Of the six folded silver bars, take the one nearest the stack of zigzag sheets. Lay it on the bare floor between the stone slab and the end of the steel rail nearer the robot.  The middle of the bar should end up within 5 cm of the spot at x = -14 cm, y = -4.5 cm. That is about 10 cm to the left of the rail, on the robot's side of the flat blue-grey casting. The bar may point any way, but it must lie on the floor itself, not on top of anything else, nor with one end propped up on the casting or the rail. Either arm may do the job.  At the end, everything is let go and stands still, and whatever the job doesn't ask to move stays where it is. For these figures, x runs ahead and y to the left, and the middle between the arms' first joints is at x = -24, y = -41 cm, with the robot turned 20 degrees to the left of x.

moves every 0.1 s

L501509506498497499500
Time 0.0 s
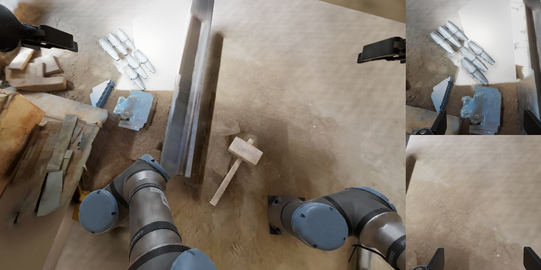C574 R596586319504588548600498496087 L414584327502587549600501493088

L502517512496495499500
L504533523492490497488
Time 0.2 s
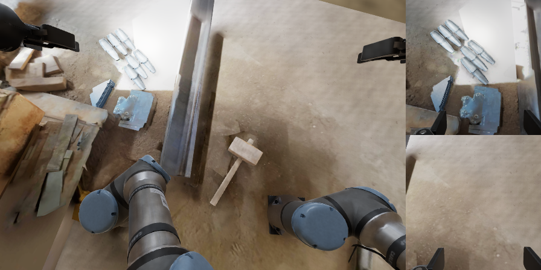C574 R596586319504588548600498496087 L415585329502588547600501495088

L506546531488486496488
L508559540485482495479
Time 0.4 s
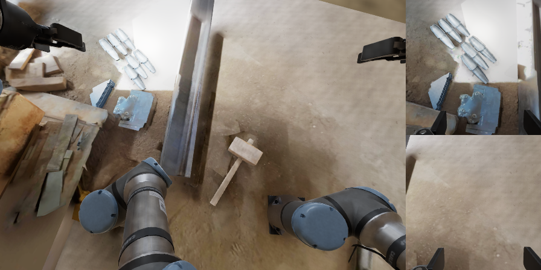C574 R596586319504588548600498496087 L415590332501590544600499500082

L510568546482480495479
L511574550481478495480
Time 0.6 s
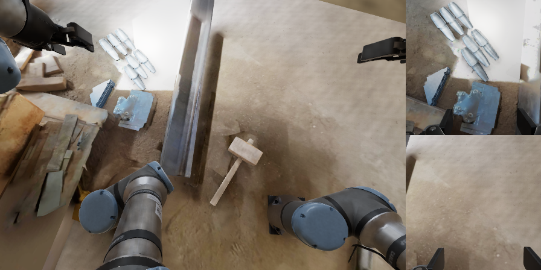C574 R596586319504588548600498496087 L416598337500593537600496508072

L512578552480477495482
L512579552480476495480
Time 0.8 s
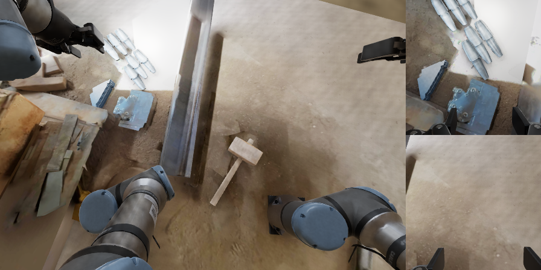C574 R596586319504588548600498496087 L417607344500596529598495518062

L512580552480476494481
L511582550480476494484
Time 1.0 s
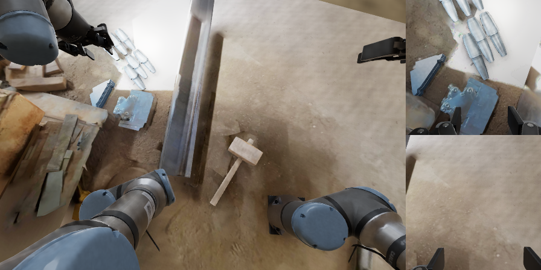C574 R596586319504588548600498496087 L419617350500598521596494528053

L511583547480476494485
L510586543480476494493
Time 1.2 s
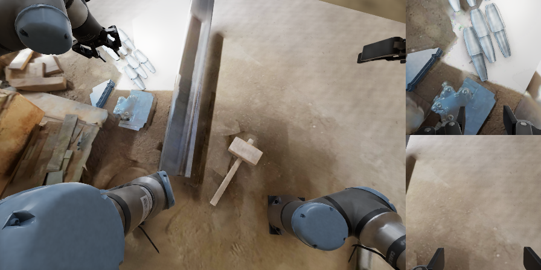C574 R596586319504588548600498496087 L420627356501599512592495538045

L509588540480476495494
L508589535481478495500
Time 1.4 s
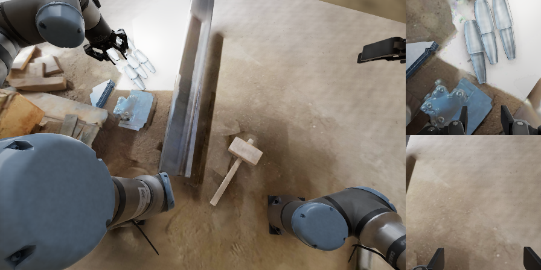C574 R596586319504588548600498496087 L421637361502600504588496548042

L507590530483479495500
L505584523488485497500
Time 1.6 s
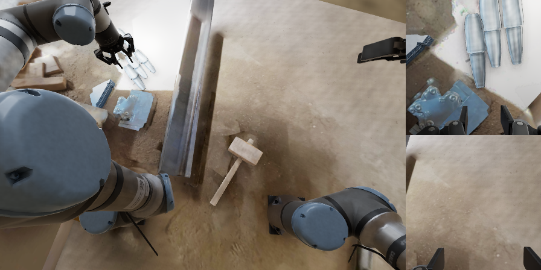C574 R596586319504588548600498496087 L422648365505600497583498556042

L504578517492490498500
L503563511496495499500
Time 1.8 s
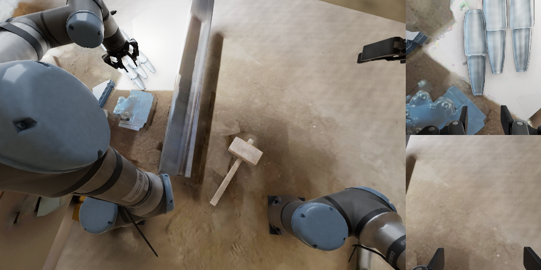C574 R596586319504588548600498496087 L422657367506600493580499560042

L502551506498497499500
L502535503
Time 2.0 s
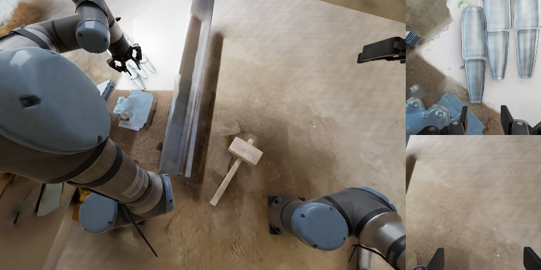C574 R596586319504588548600498496087 L422664368506600492579500561042

L501522501
L501512500
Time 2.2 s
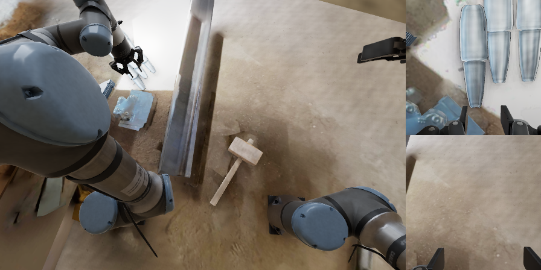C574 R596586319504588548600498496087 L423667368506599492579500561042

L500506500
L500503500
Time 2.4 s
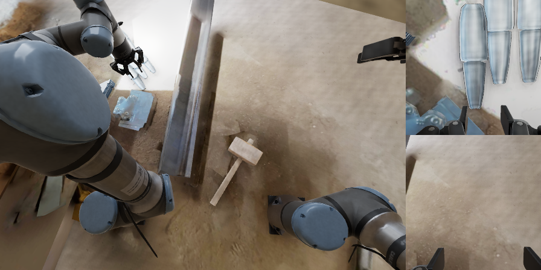C574 R596586319504588548600498496087 L423668368507599492579499561042

hold
hold
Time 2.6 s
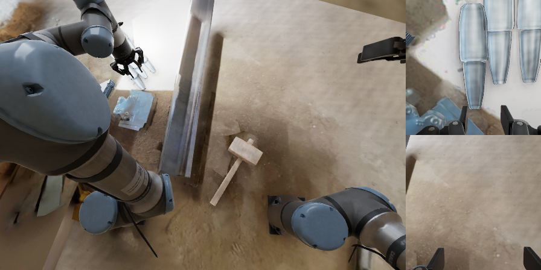C574 R596586319504588548600498496087 L423668368507599492579499561042

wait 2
L498508498
L495515496
L494526495500499500500
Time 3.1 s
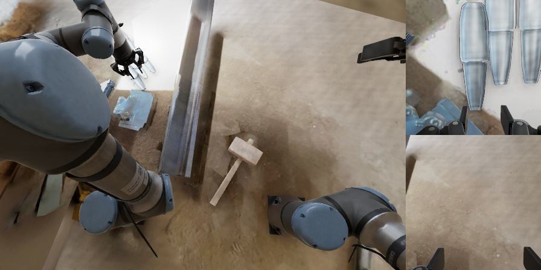C574 R596586319504588548600498496087 L422670368507599492579499561042

L493535494
L495537496
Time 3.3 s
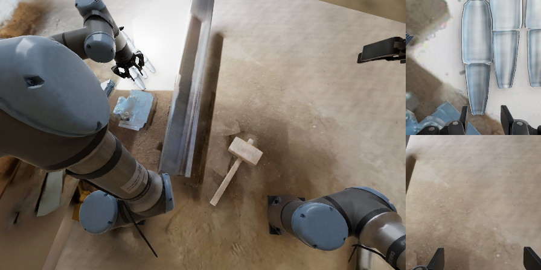C574 R596586319504588548600498496087 L421674367507599492579499562042

L496538497
L498533498
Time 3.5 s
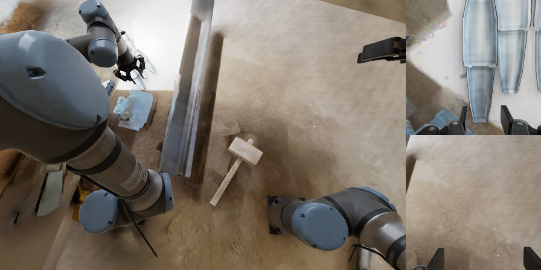C574 R596586319504588548600498496087 L421678367507599492578499562042

L499528499
L499522499
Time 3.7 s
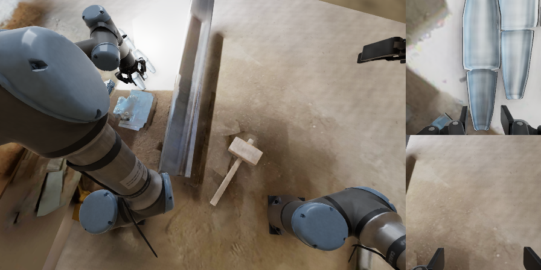C574 R596586319504588548600498496087 L421682367507599492578499562042

L499517500
L499514500
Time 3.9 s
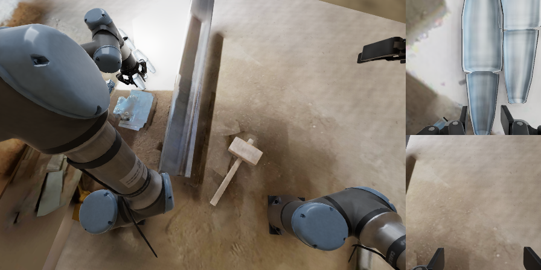C574 R596586319504588548600498496087 L421684367507599492578499562042

L500512500
L500511500
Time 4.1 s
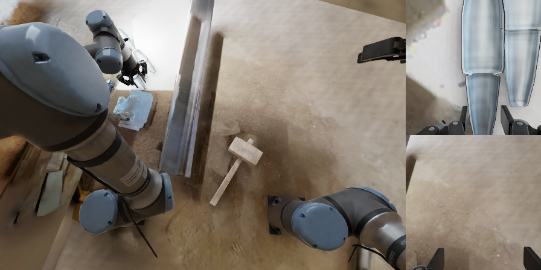C574 R596586319504588548600498496087 L421686367507599492578499562042

L500510500
L500507500
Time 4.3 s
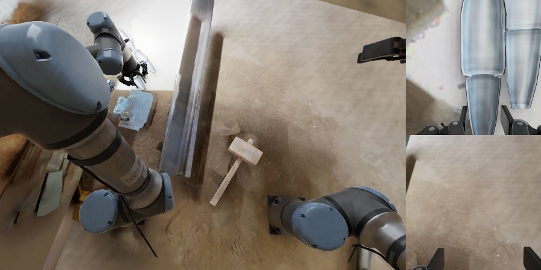C574 R596586319504588548600498496087 L421687367507599492578499562042

L500503500
L500501500500499500460
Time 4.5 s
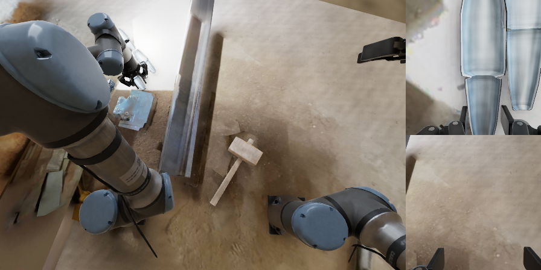C574 R596586319504588548600498496087 L421687367507599492578499562042

L500500500500499500460
L500500500500499500460
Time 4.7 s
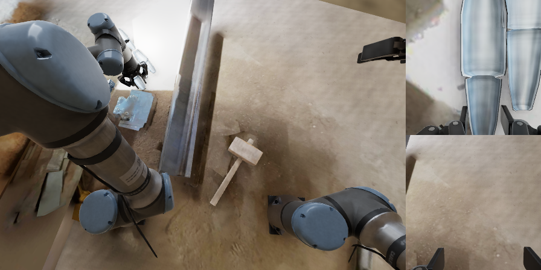C574 R596586319504588548600498496087 L421687367507599492578499562036

hold
L500500499500500500470
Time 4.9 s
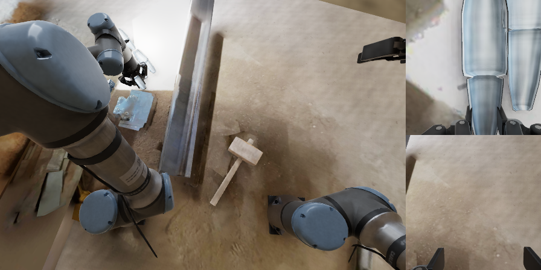C574 R596586319504588548600498496087 L421687367507599492578499563031

L500500499500500500470
L500500499500500500470
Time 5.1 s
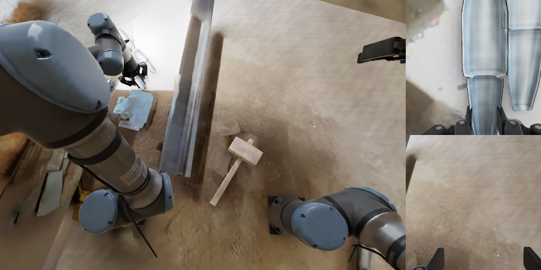C574 R596586319504588548600498496087 L421687367507599492578499563031

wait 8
L500491499
L500482499
L500464497
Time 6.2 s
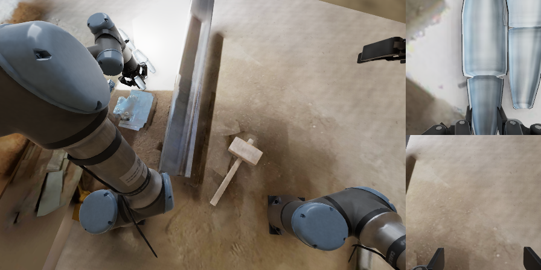C574 R596586319504588548600498496087 L421686366507599492578500563031

L500448497
L501438480
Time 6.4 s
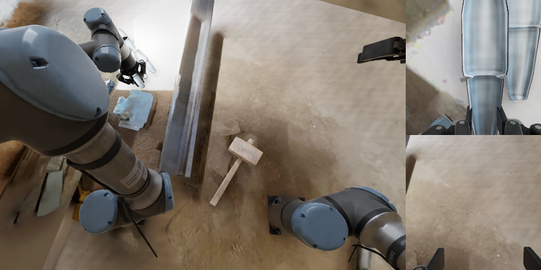C574 R596586319504588548600498496087 L421681366507599492578500563031

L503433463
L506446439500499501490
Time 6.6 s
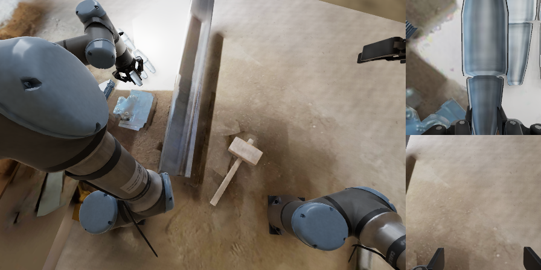C574 R596586319504588548600498496087 L421673362507599492578500563029

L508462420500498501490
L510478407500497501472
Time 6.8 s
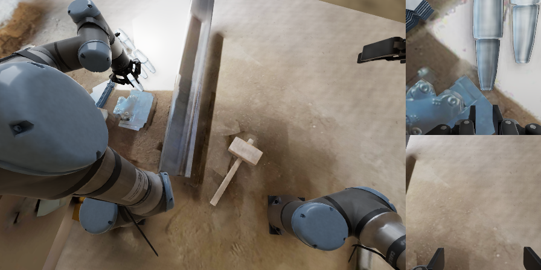C574 R596586319504588548600498496087 L422668353507599492577500564021

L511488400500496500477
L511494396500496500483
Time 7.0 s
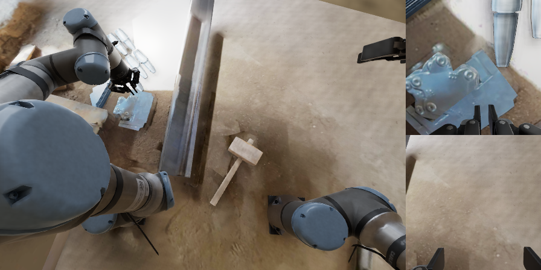C574 R596586319504588548600498496087 L424666341507599492576500565011

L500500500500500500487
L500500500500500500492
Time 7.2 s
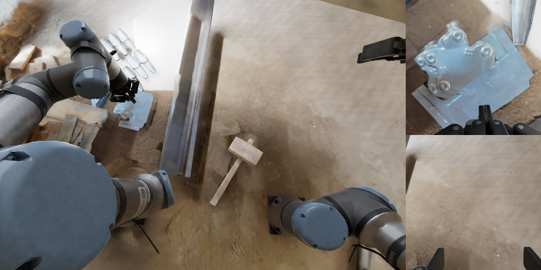C574 R596586319504588548600498496087 L424666335507599492575500566002

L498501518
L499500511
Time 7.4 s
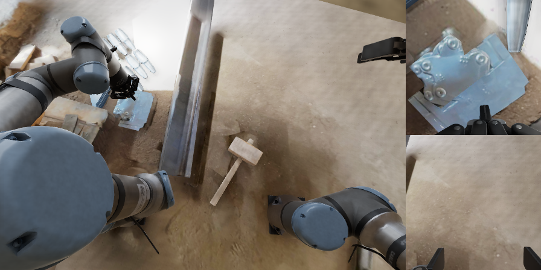C574 R596586319504588548600498496087 L424666337507599492576500566001

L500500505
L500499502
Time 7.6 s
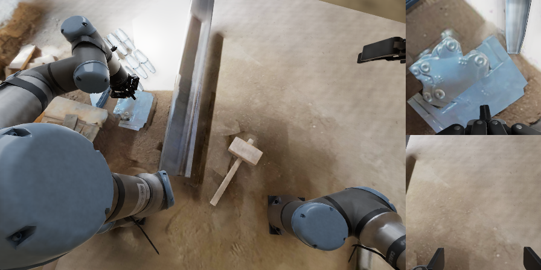C574 R596586319504588548600498496087 L424666338507599492576500566001

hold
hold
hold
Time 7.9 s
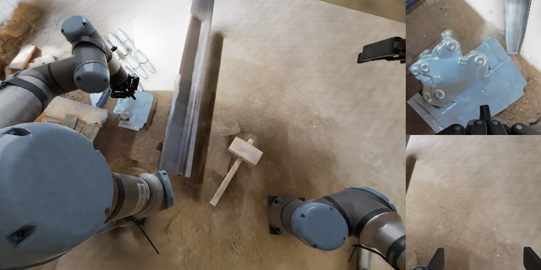C574 R596586319504588548600498496087 L424666338507599492576500566001

L498500510501501500514
L495501519501501501511
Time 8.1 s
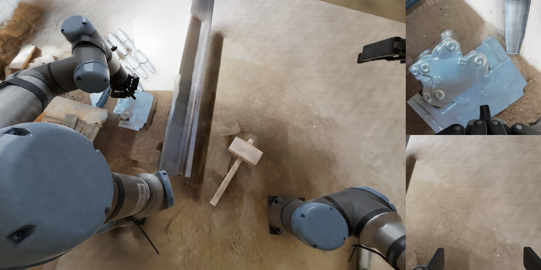C574 R596586319504588548600498496087 L424666339507599492576500565001

L491503534501502501532
L487505546501502501532
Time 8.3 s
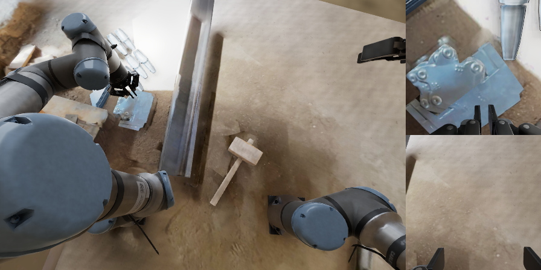C574 R596586319504588548600498496087 L423666342507600492576500565012

L483507558502502502537
L480509567502503502538
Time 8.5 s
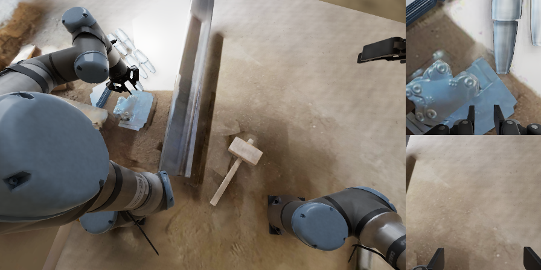C574 R596586319504588548600498496087 L421667349506600493577500564029

L480509567502502502524
L481508564502502502517
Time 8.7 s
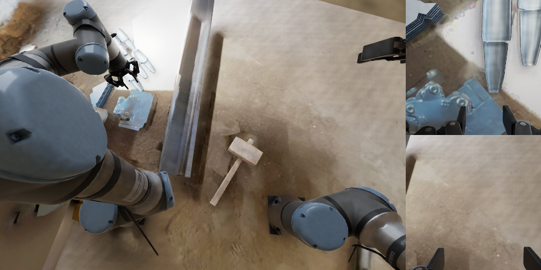C574 R596586319504588548600498496087 L418668357505600494577500564048

L485507553
L488506543
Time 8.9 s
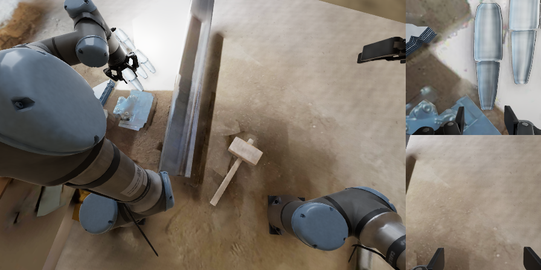C574 R596586319504588548600498496087 L416669364504600495577500563050

L492504529
L495503518
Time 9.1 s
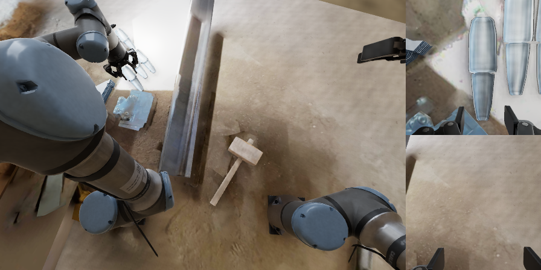C574 R596586319504588548600498496087 L415669368504600495578500563050

L497501509
L499501504
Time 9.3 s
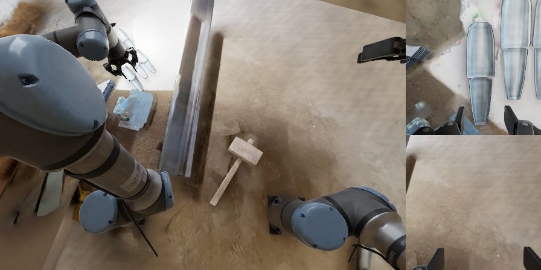C574 R596586319504588548600498496087 L415670369504600495578500563050

hold
hold
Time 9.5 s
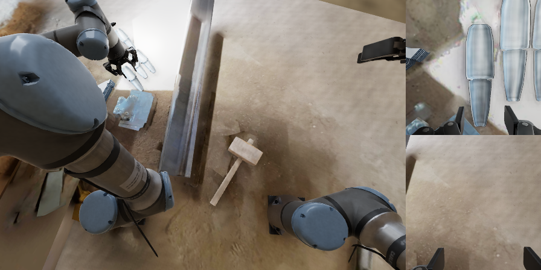C574 R596586319504588548600498496087 L415670370504600495578500563050

hold
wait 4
L498506500
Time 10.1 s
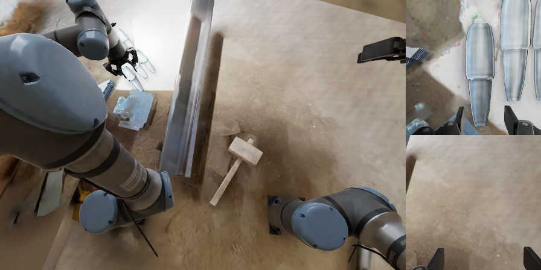C574 R596586319504588548600498496087 L415670370504600495578500563050

L495513502
L494522504
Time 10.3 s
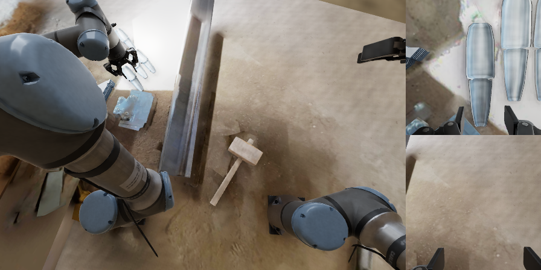C574 R596586319504588548600498496087 L415671370504600495578500563050

L492531504500500499500
L494535503
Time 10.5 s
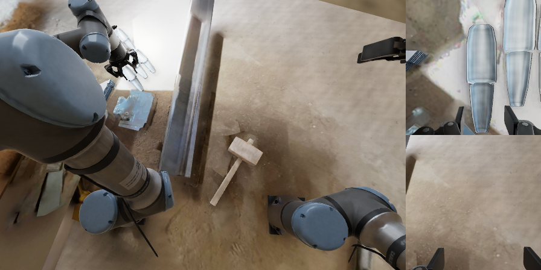C574 R596586319504588548600498496087 L414674370504600495578500563050

L496535502
L497531502
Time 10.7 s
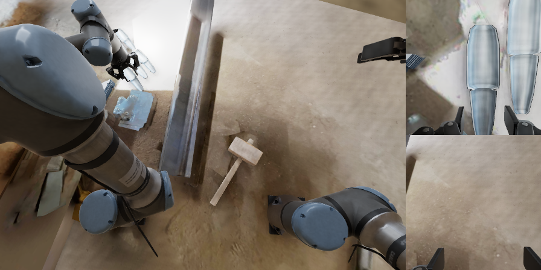C574 R596586319504588548600498496087 L413678370504600495578500563050

L498528501
L499522501
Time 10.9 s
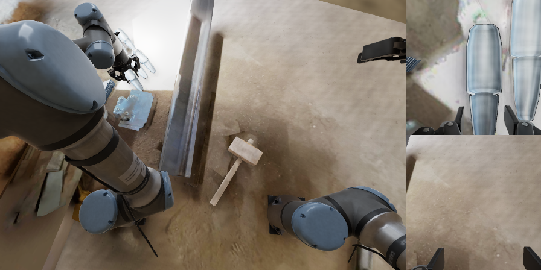C574 R596586319504588548600498496087 L413682370505600495578500563050

L499518501
L499515501
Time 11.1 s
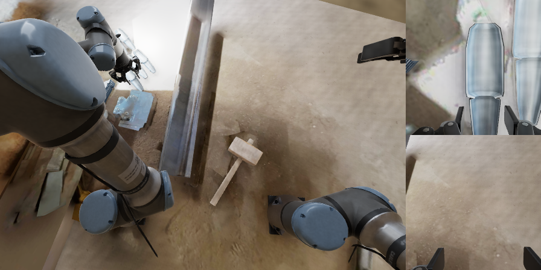C574 R596586319504588548600498496087 L413684370505600495578500563050

L499513501
L499512501
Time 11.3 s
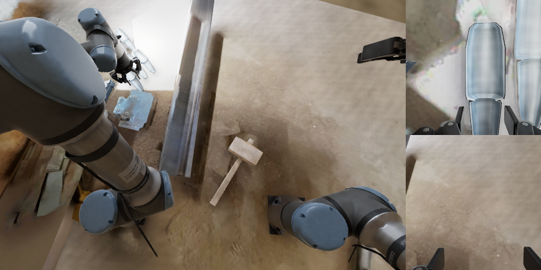C574 R596586319504588548600498496087 L413685370505600495578500563050

L500511501
L500508501
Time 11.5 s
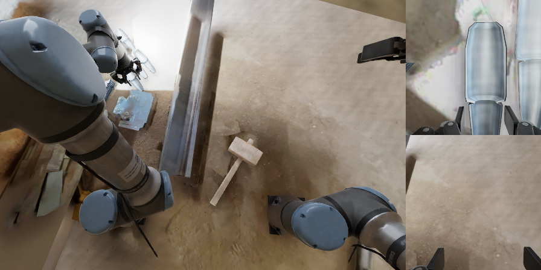C574 R596586319504588548600498496087 L413686370505600495578500563050

L500505501
L500503501500500500460
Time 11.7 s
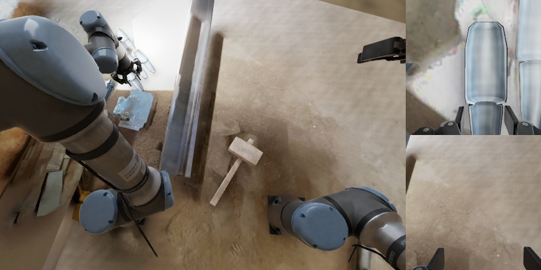C574 R596586319504588548600498496087 L413687370505600495578500563050

L499501501500500500460
L499501501500500500460
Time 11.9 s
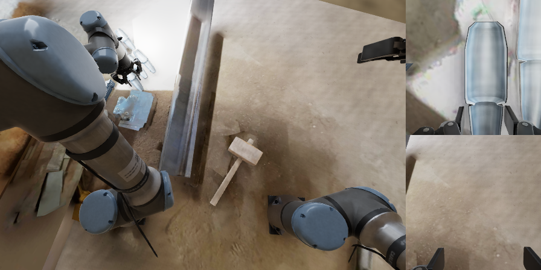C574 R596586319504588548600498496087 L413687370505600495578500563045

hold
L500501501500500500461
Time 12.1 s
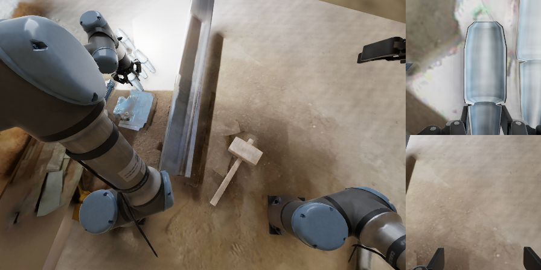C574 R596586319504588548600498496087 L413687370505600495578500563039

L500501501500500500461
L500501501500500500461
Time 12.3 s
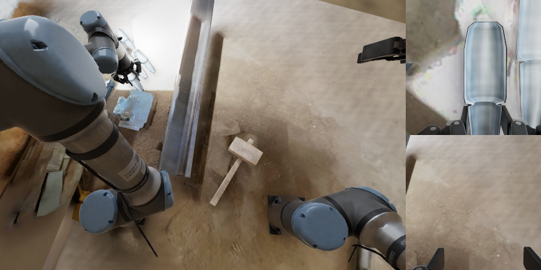C574 R596586319504588548600498496087 L413687370505600495578500563039

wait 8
L500492501
L500483501
L500465499
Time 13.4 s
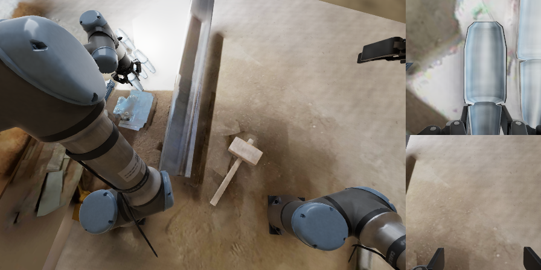C574 R596586319504588548600498496087 L413686370505600494578500563039

L500449498
L502438481
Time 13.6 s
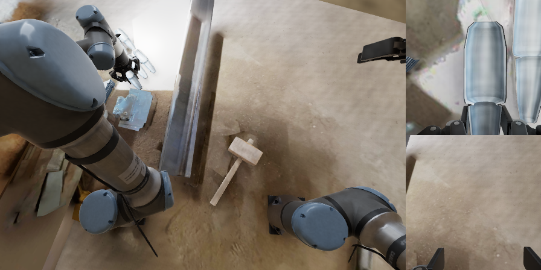C574 R596586319504588548600498496087 L413681370505600494578500563039

L504433465
L507446441500498500490
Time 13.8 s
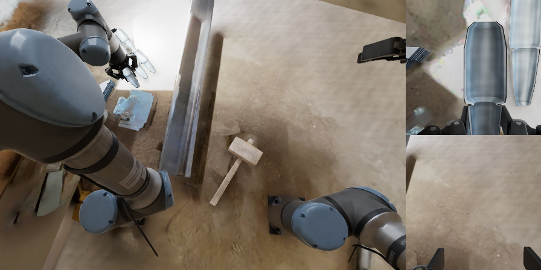C574 R596586319504588548600498496087 L414673366505600494578500563039

L511462422
L513477409500496500490
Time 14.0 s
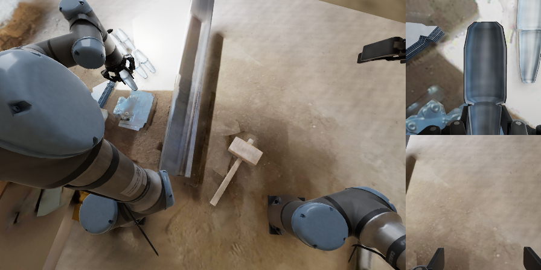C574 R596586319504588548600498496087 L415667358505600494577500564039

L514488402500496500490
L515494398500496500490
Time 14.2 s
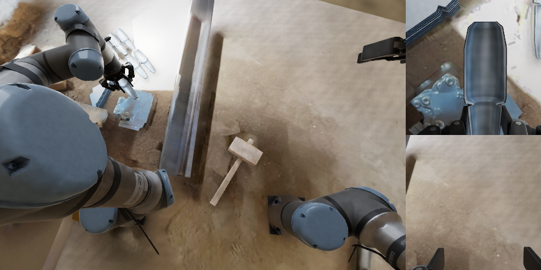C574 R596586319504588548600498496087 L417665346505600494576500565039

L515498396500496500490
L515499396500496500490
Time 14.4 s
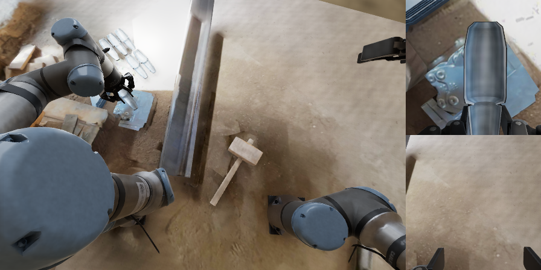C574 R596586319504588548600498496087 L418665333505600494575500566039

L515500395501495500490
L516501396501495500490
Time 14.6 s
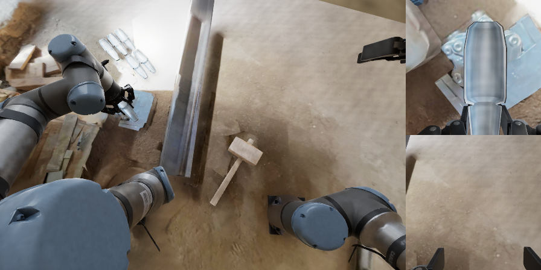C574 R596586319504588548600498496087 L420665320505600494574500568039

L516501396501495500490
L515508402500496500490
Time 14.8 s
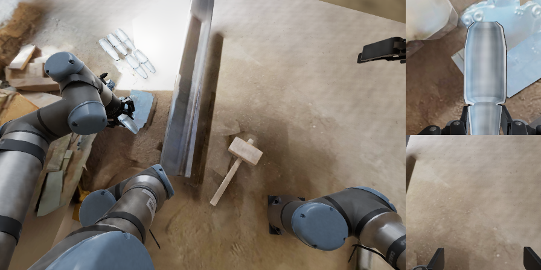C574 R596586319504588548600498496087 L422664308505600495572500569039

L514515407
L512530425
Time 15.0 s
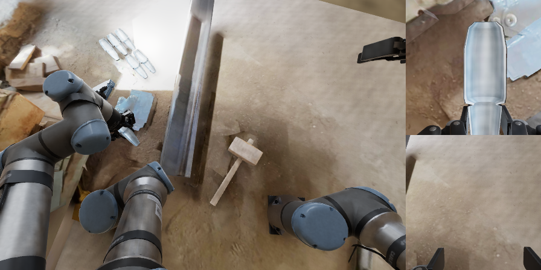C574 R596586319504588548600498496087 L424666296505600495571500570039

L510542441
L507549461
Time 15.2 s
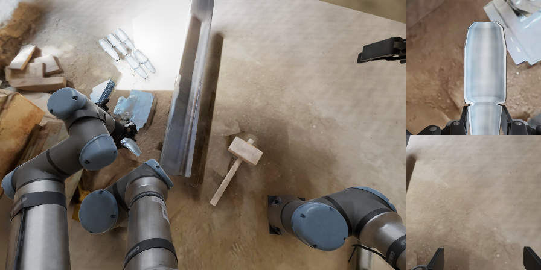C574 R596586319504588548600498496087 L425670288506600495571500570039

L504551476
L502545487
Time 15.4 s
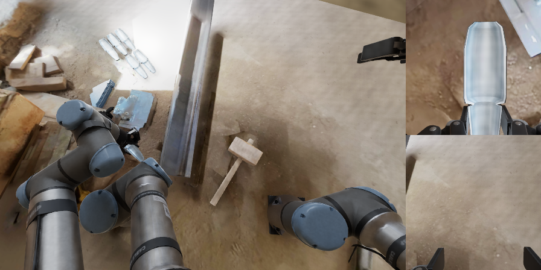C574 R596586319504588548600498496087 L426677285505600495571500570039

L501539494
L501530497
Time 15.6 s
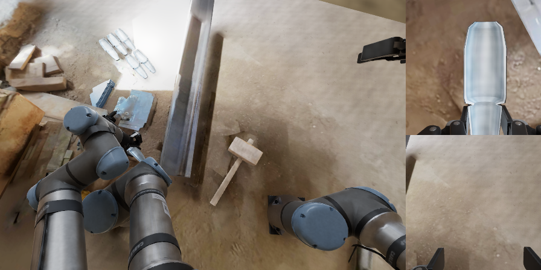C574 R596586319504588548600498496087 L426682284505600495571500570039

L500522499
L500514499
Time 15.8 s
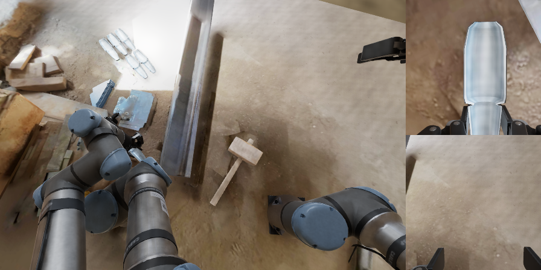C574 R596586319504588548600498496087 L426685284505600495571500570039

L500508500
L500504500
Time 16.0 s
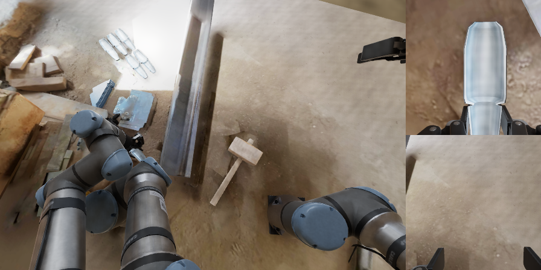C574 R596586319504588548600498496087 L426686284505600495571500570039

L499502500
hold
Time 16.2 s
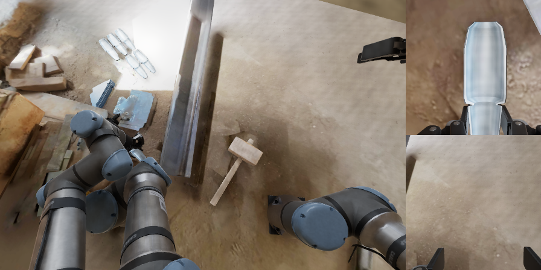C574 R596586319504588548600498496087 L426686284505600495571500570039

hold
hold
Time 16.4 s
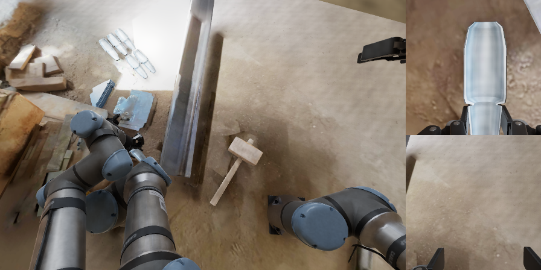C574 R596586319504588548600498496087 L426686284505600495571500570039

L500500501500500500522
L500500501500500500522
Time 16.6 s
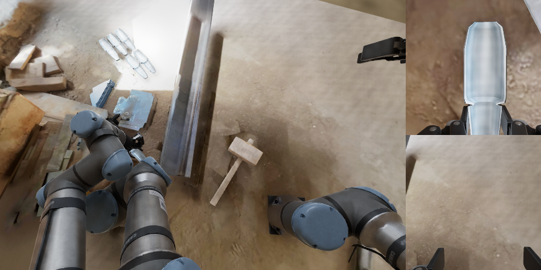C574 R596586319504588548600498496087 L426686284505600495571500570039

L500500501500500500522
L500500500500500500522
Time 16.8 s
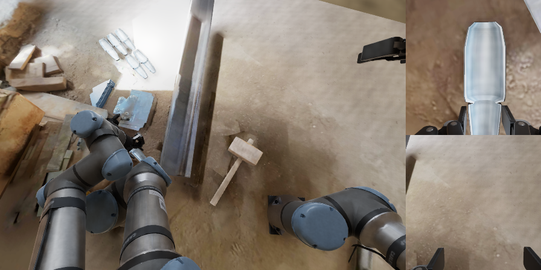C574 R596586319504588548600498496087 L426686284505600495571500570052

L500500500500500500517
hold
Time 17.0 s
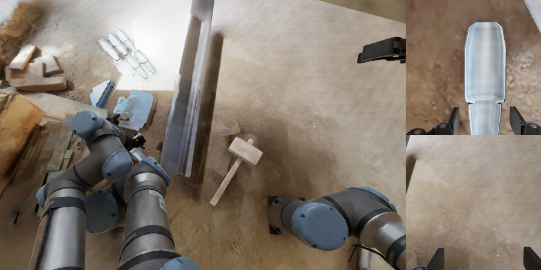C574 R596586319504588548600498496087 L426686284505600495571500570061

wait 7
L500491500
L500481500
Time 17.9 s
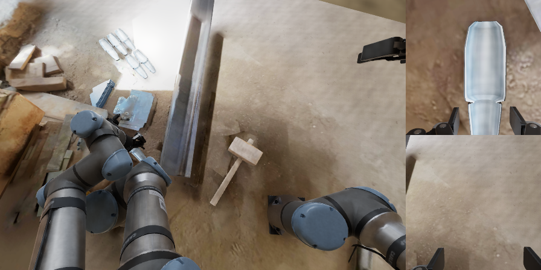C574 R596586319504588548600498496087 L426686283506600494571500570061

L500465501
L499451501
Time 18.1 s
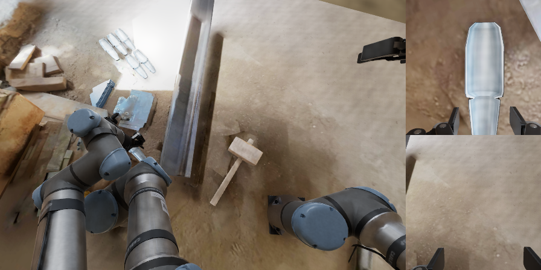C574 R596586319504588548600498496087 L426682284506600494571500570061

L499442501
L500437500
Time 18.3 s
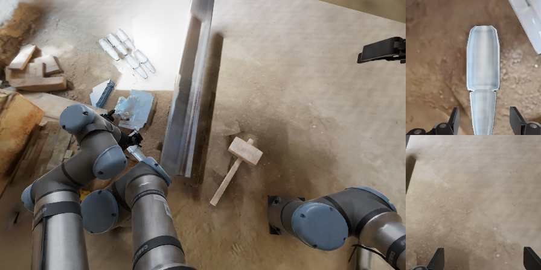C574 R596586319504588548600498496087 L426676284506600494571500570061

L500442500
L500449500
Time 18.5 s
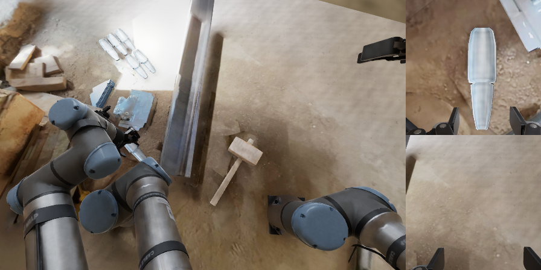C574 R596586319504588548600498496087 L426669284506600494571500570061

L500464500
L500477500
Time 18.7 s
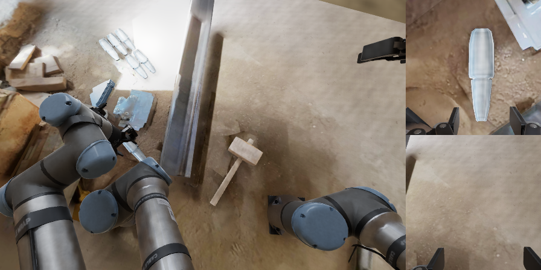C574 R596586319504588548600498496087 L426664284506600494571500570061

L500487500
L500493500
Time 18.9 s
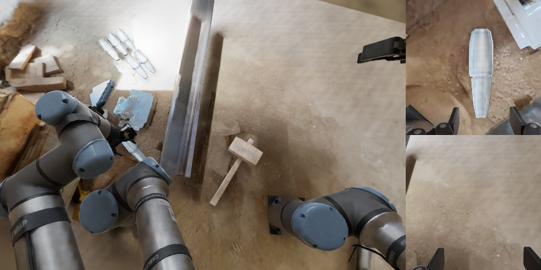C574 R596586319504588548600498496087 L426662284506600494571500570061

L500497500
hold
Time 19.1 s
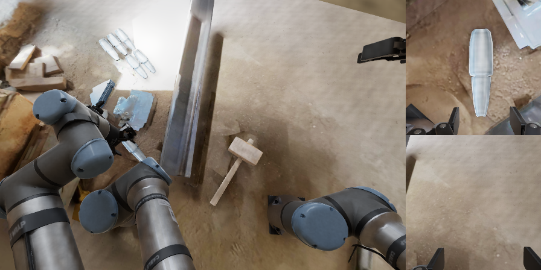C574 R596586319504588548600498496087 L426661284506600495571500570061

hold
L500502501
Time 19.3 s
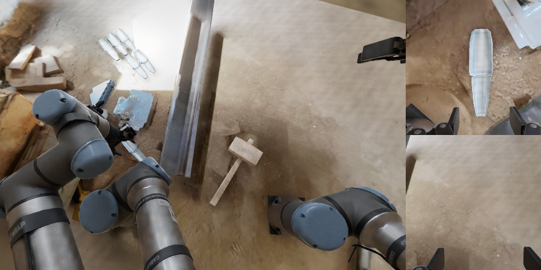C574 R596586319504588548600498496087 L426661284505600495571500570061

L500502501
L500502501
L500502500
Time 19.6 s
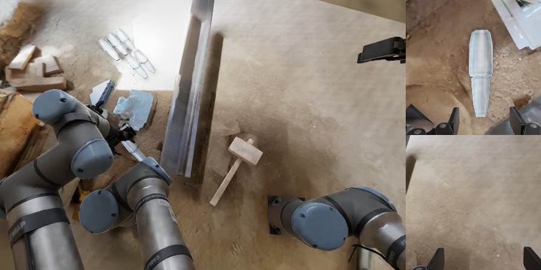C574 R596586319504588548600498496087 L426660284505600495571500570061

L500503500
L500502499
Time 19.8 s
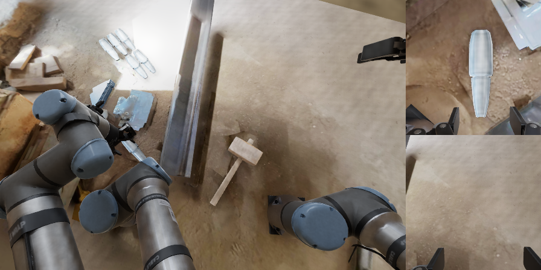C574 R596586319504588548600498496087 L426661284505600495571500570061

L500502499
hold
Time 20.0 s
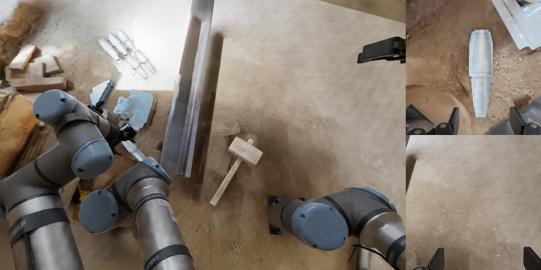C574 R596586319504588548600498496087 L426661284505600495571500570061

hold
hold
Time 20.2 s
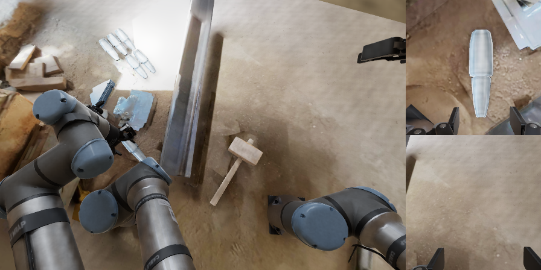C574 R596586319504588548600498496087 L426661284505600495571500570061

hold
hold
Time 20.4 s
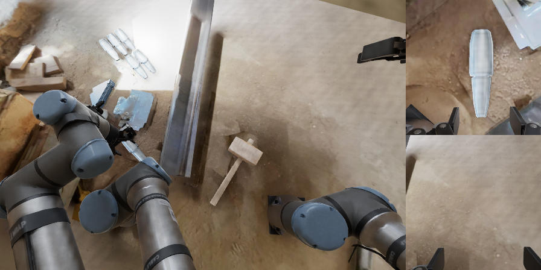C574 R596586319504588548600498496087 L426661284505600495571500570061

hold
hold
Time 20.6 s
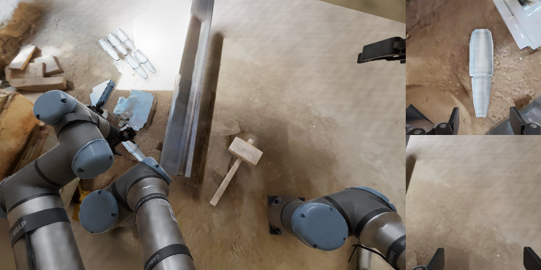C574 R596586319504588548600498496087 L426661284505600495571500570061

done
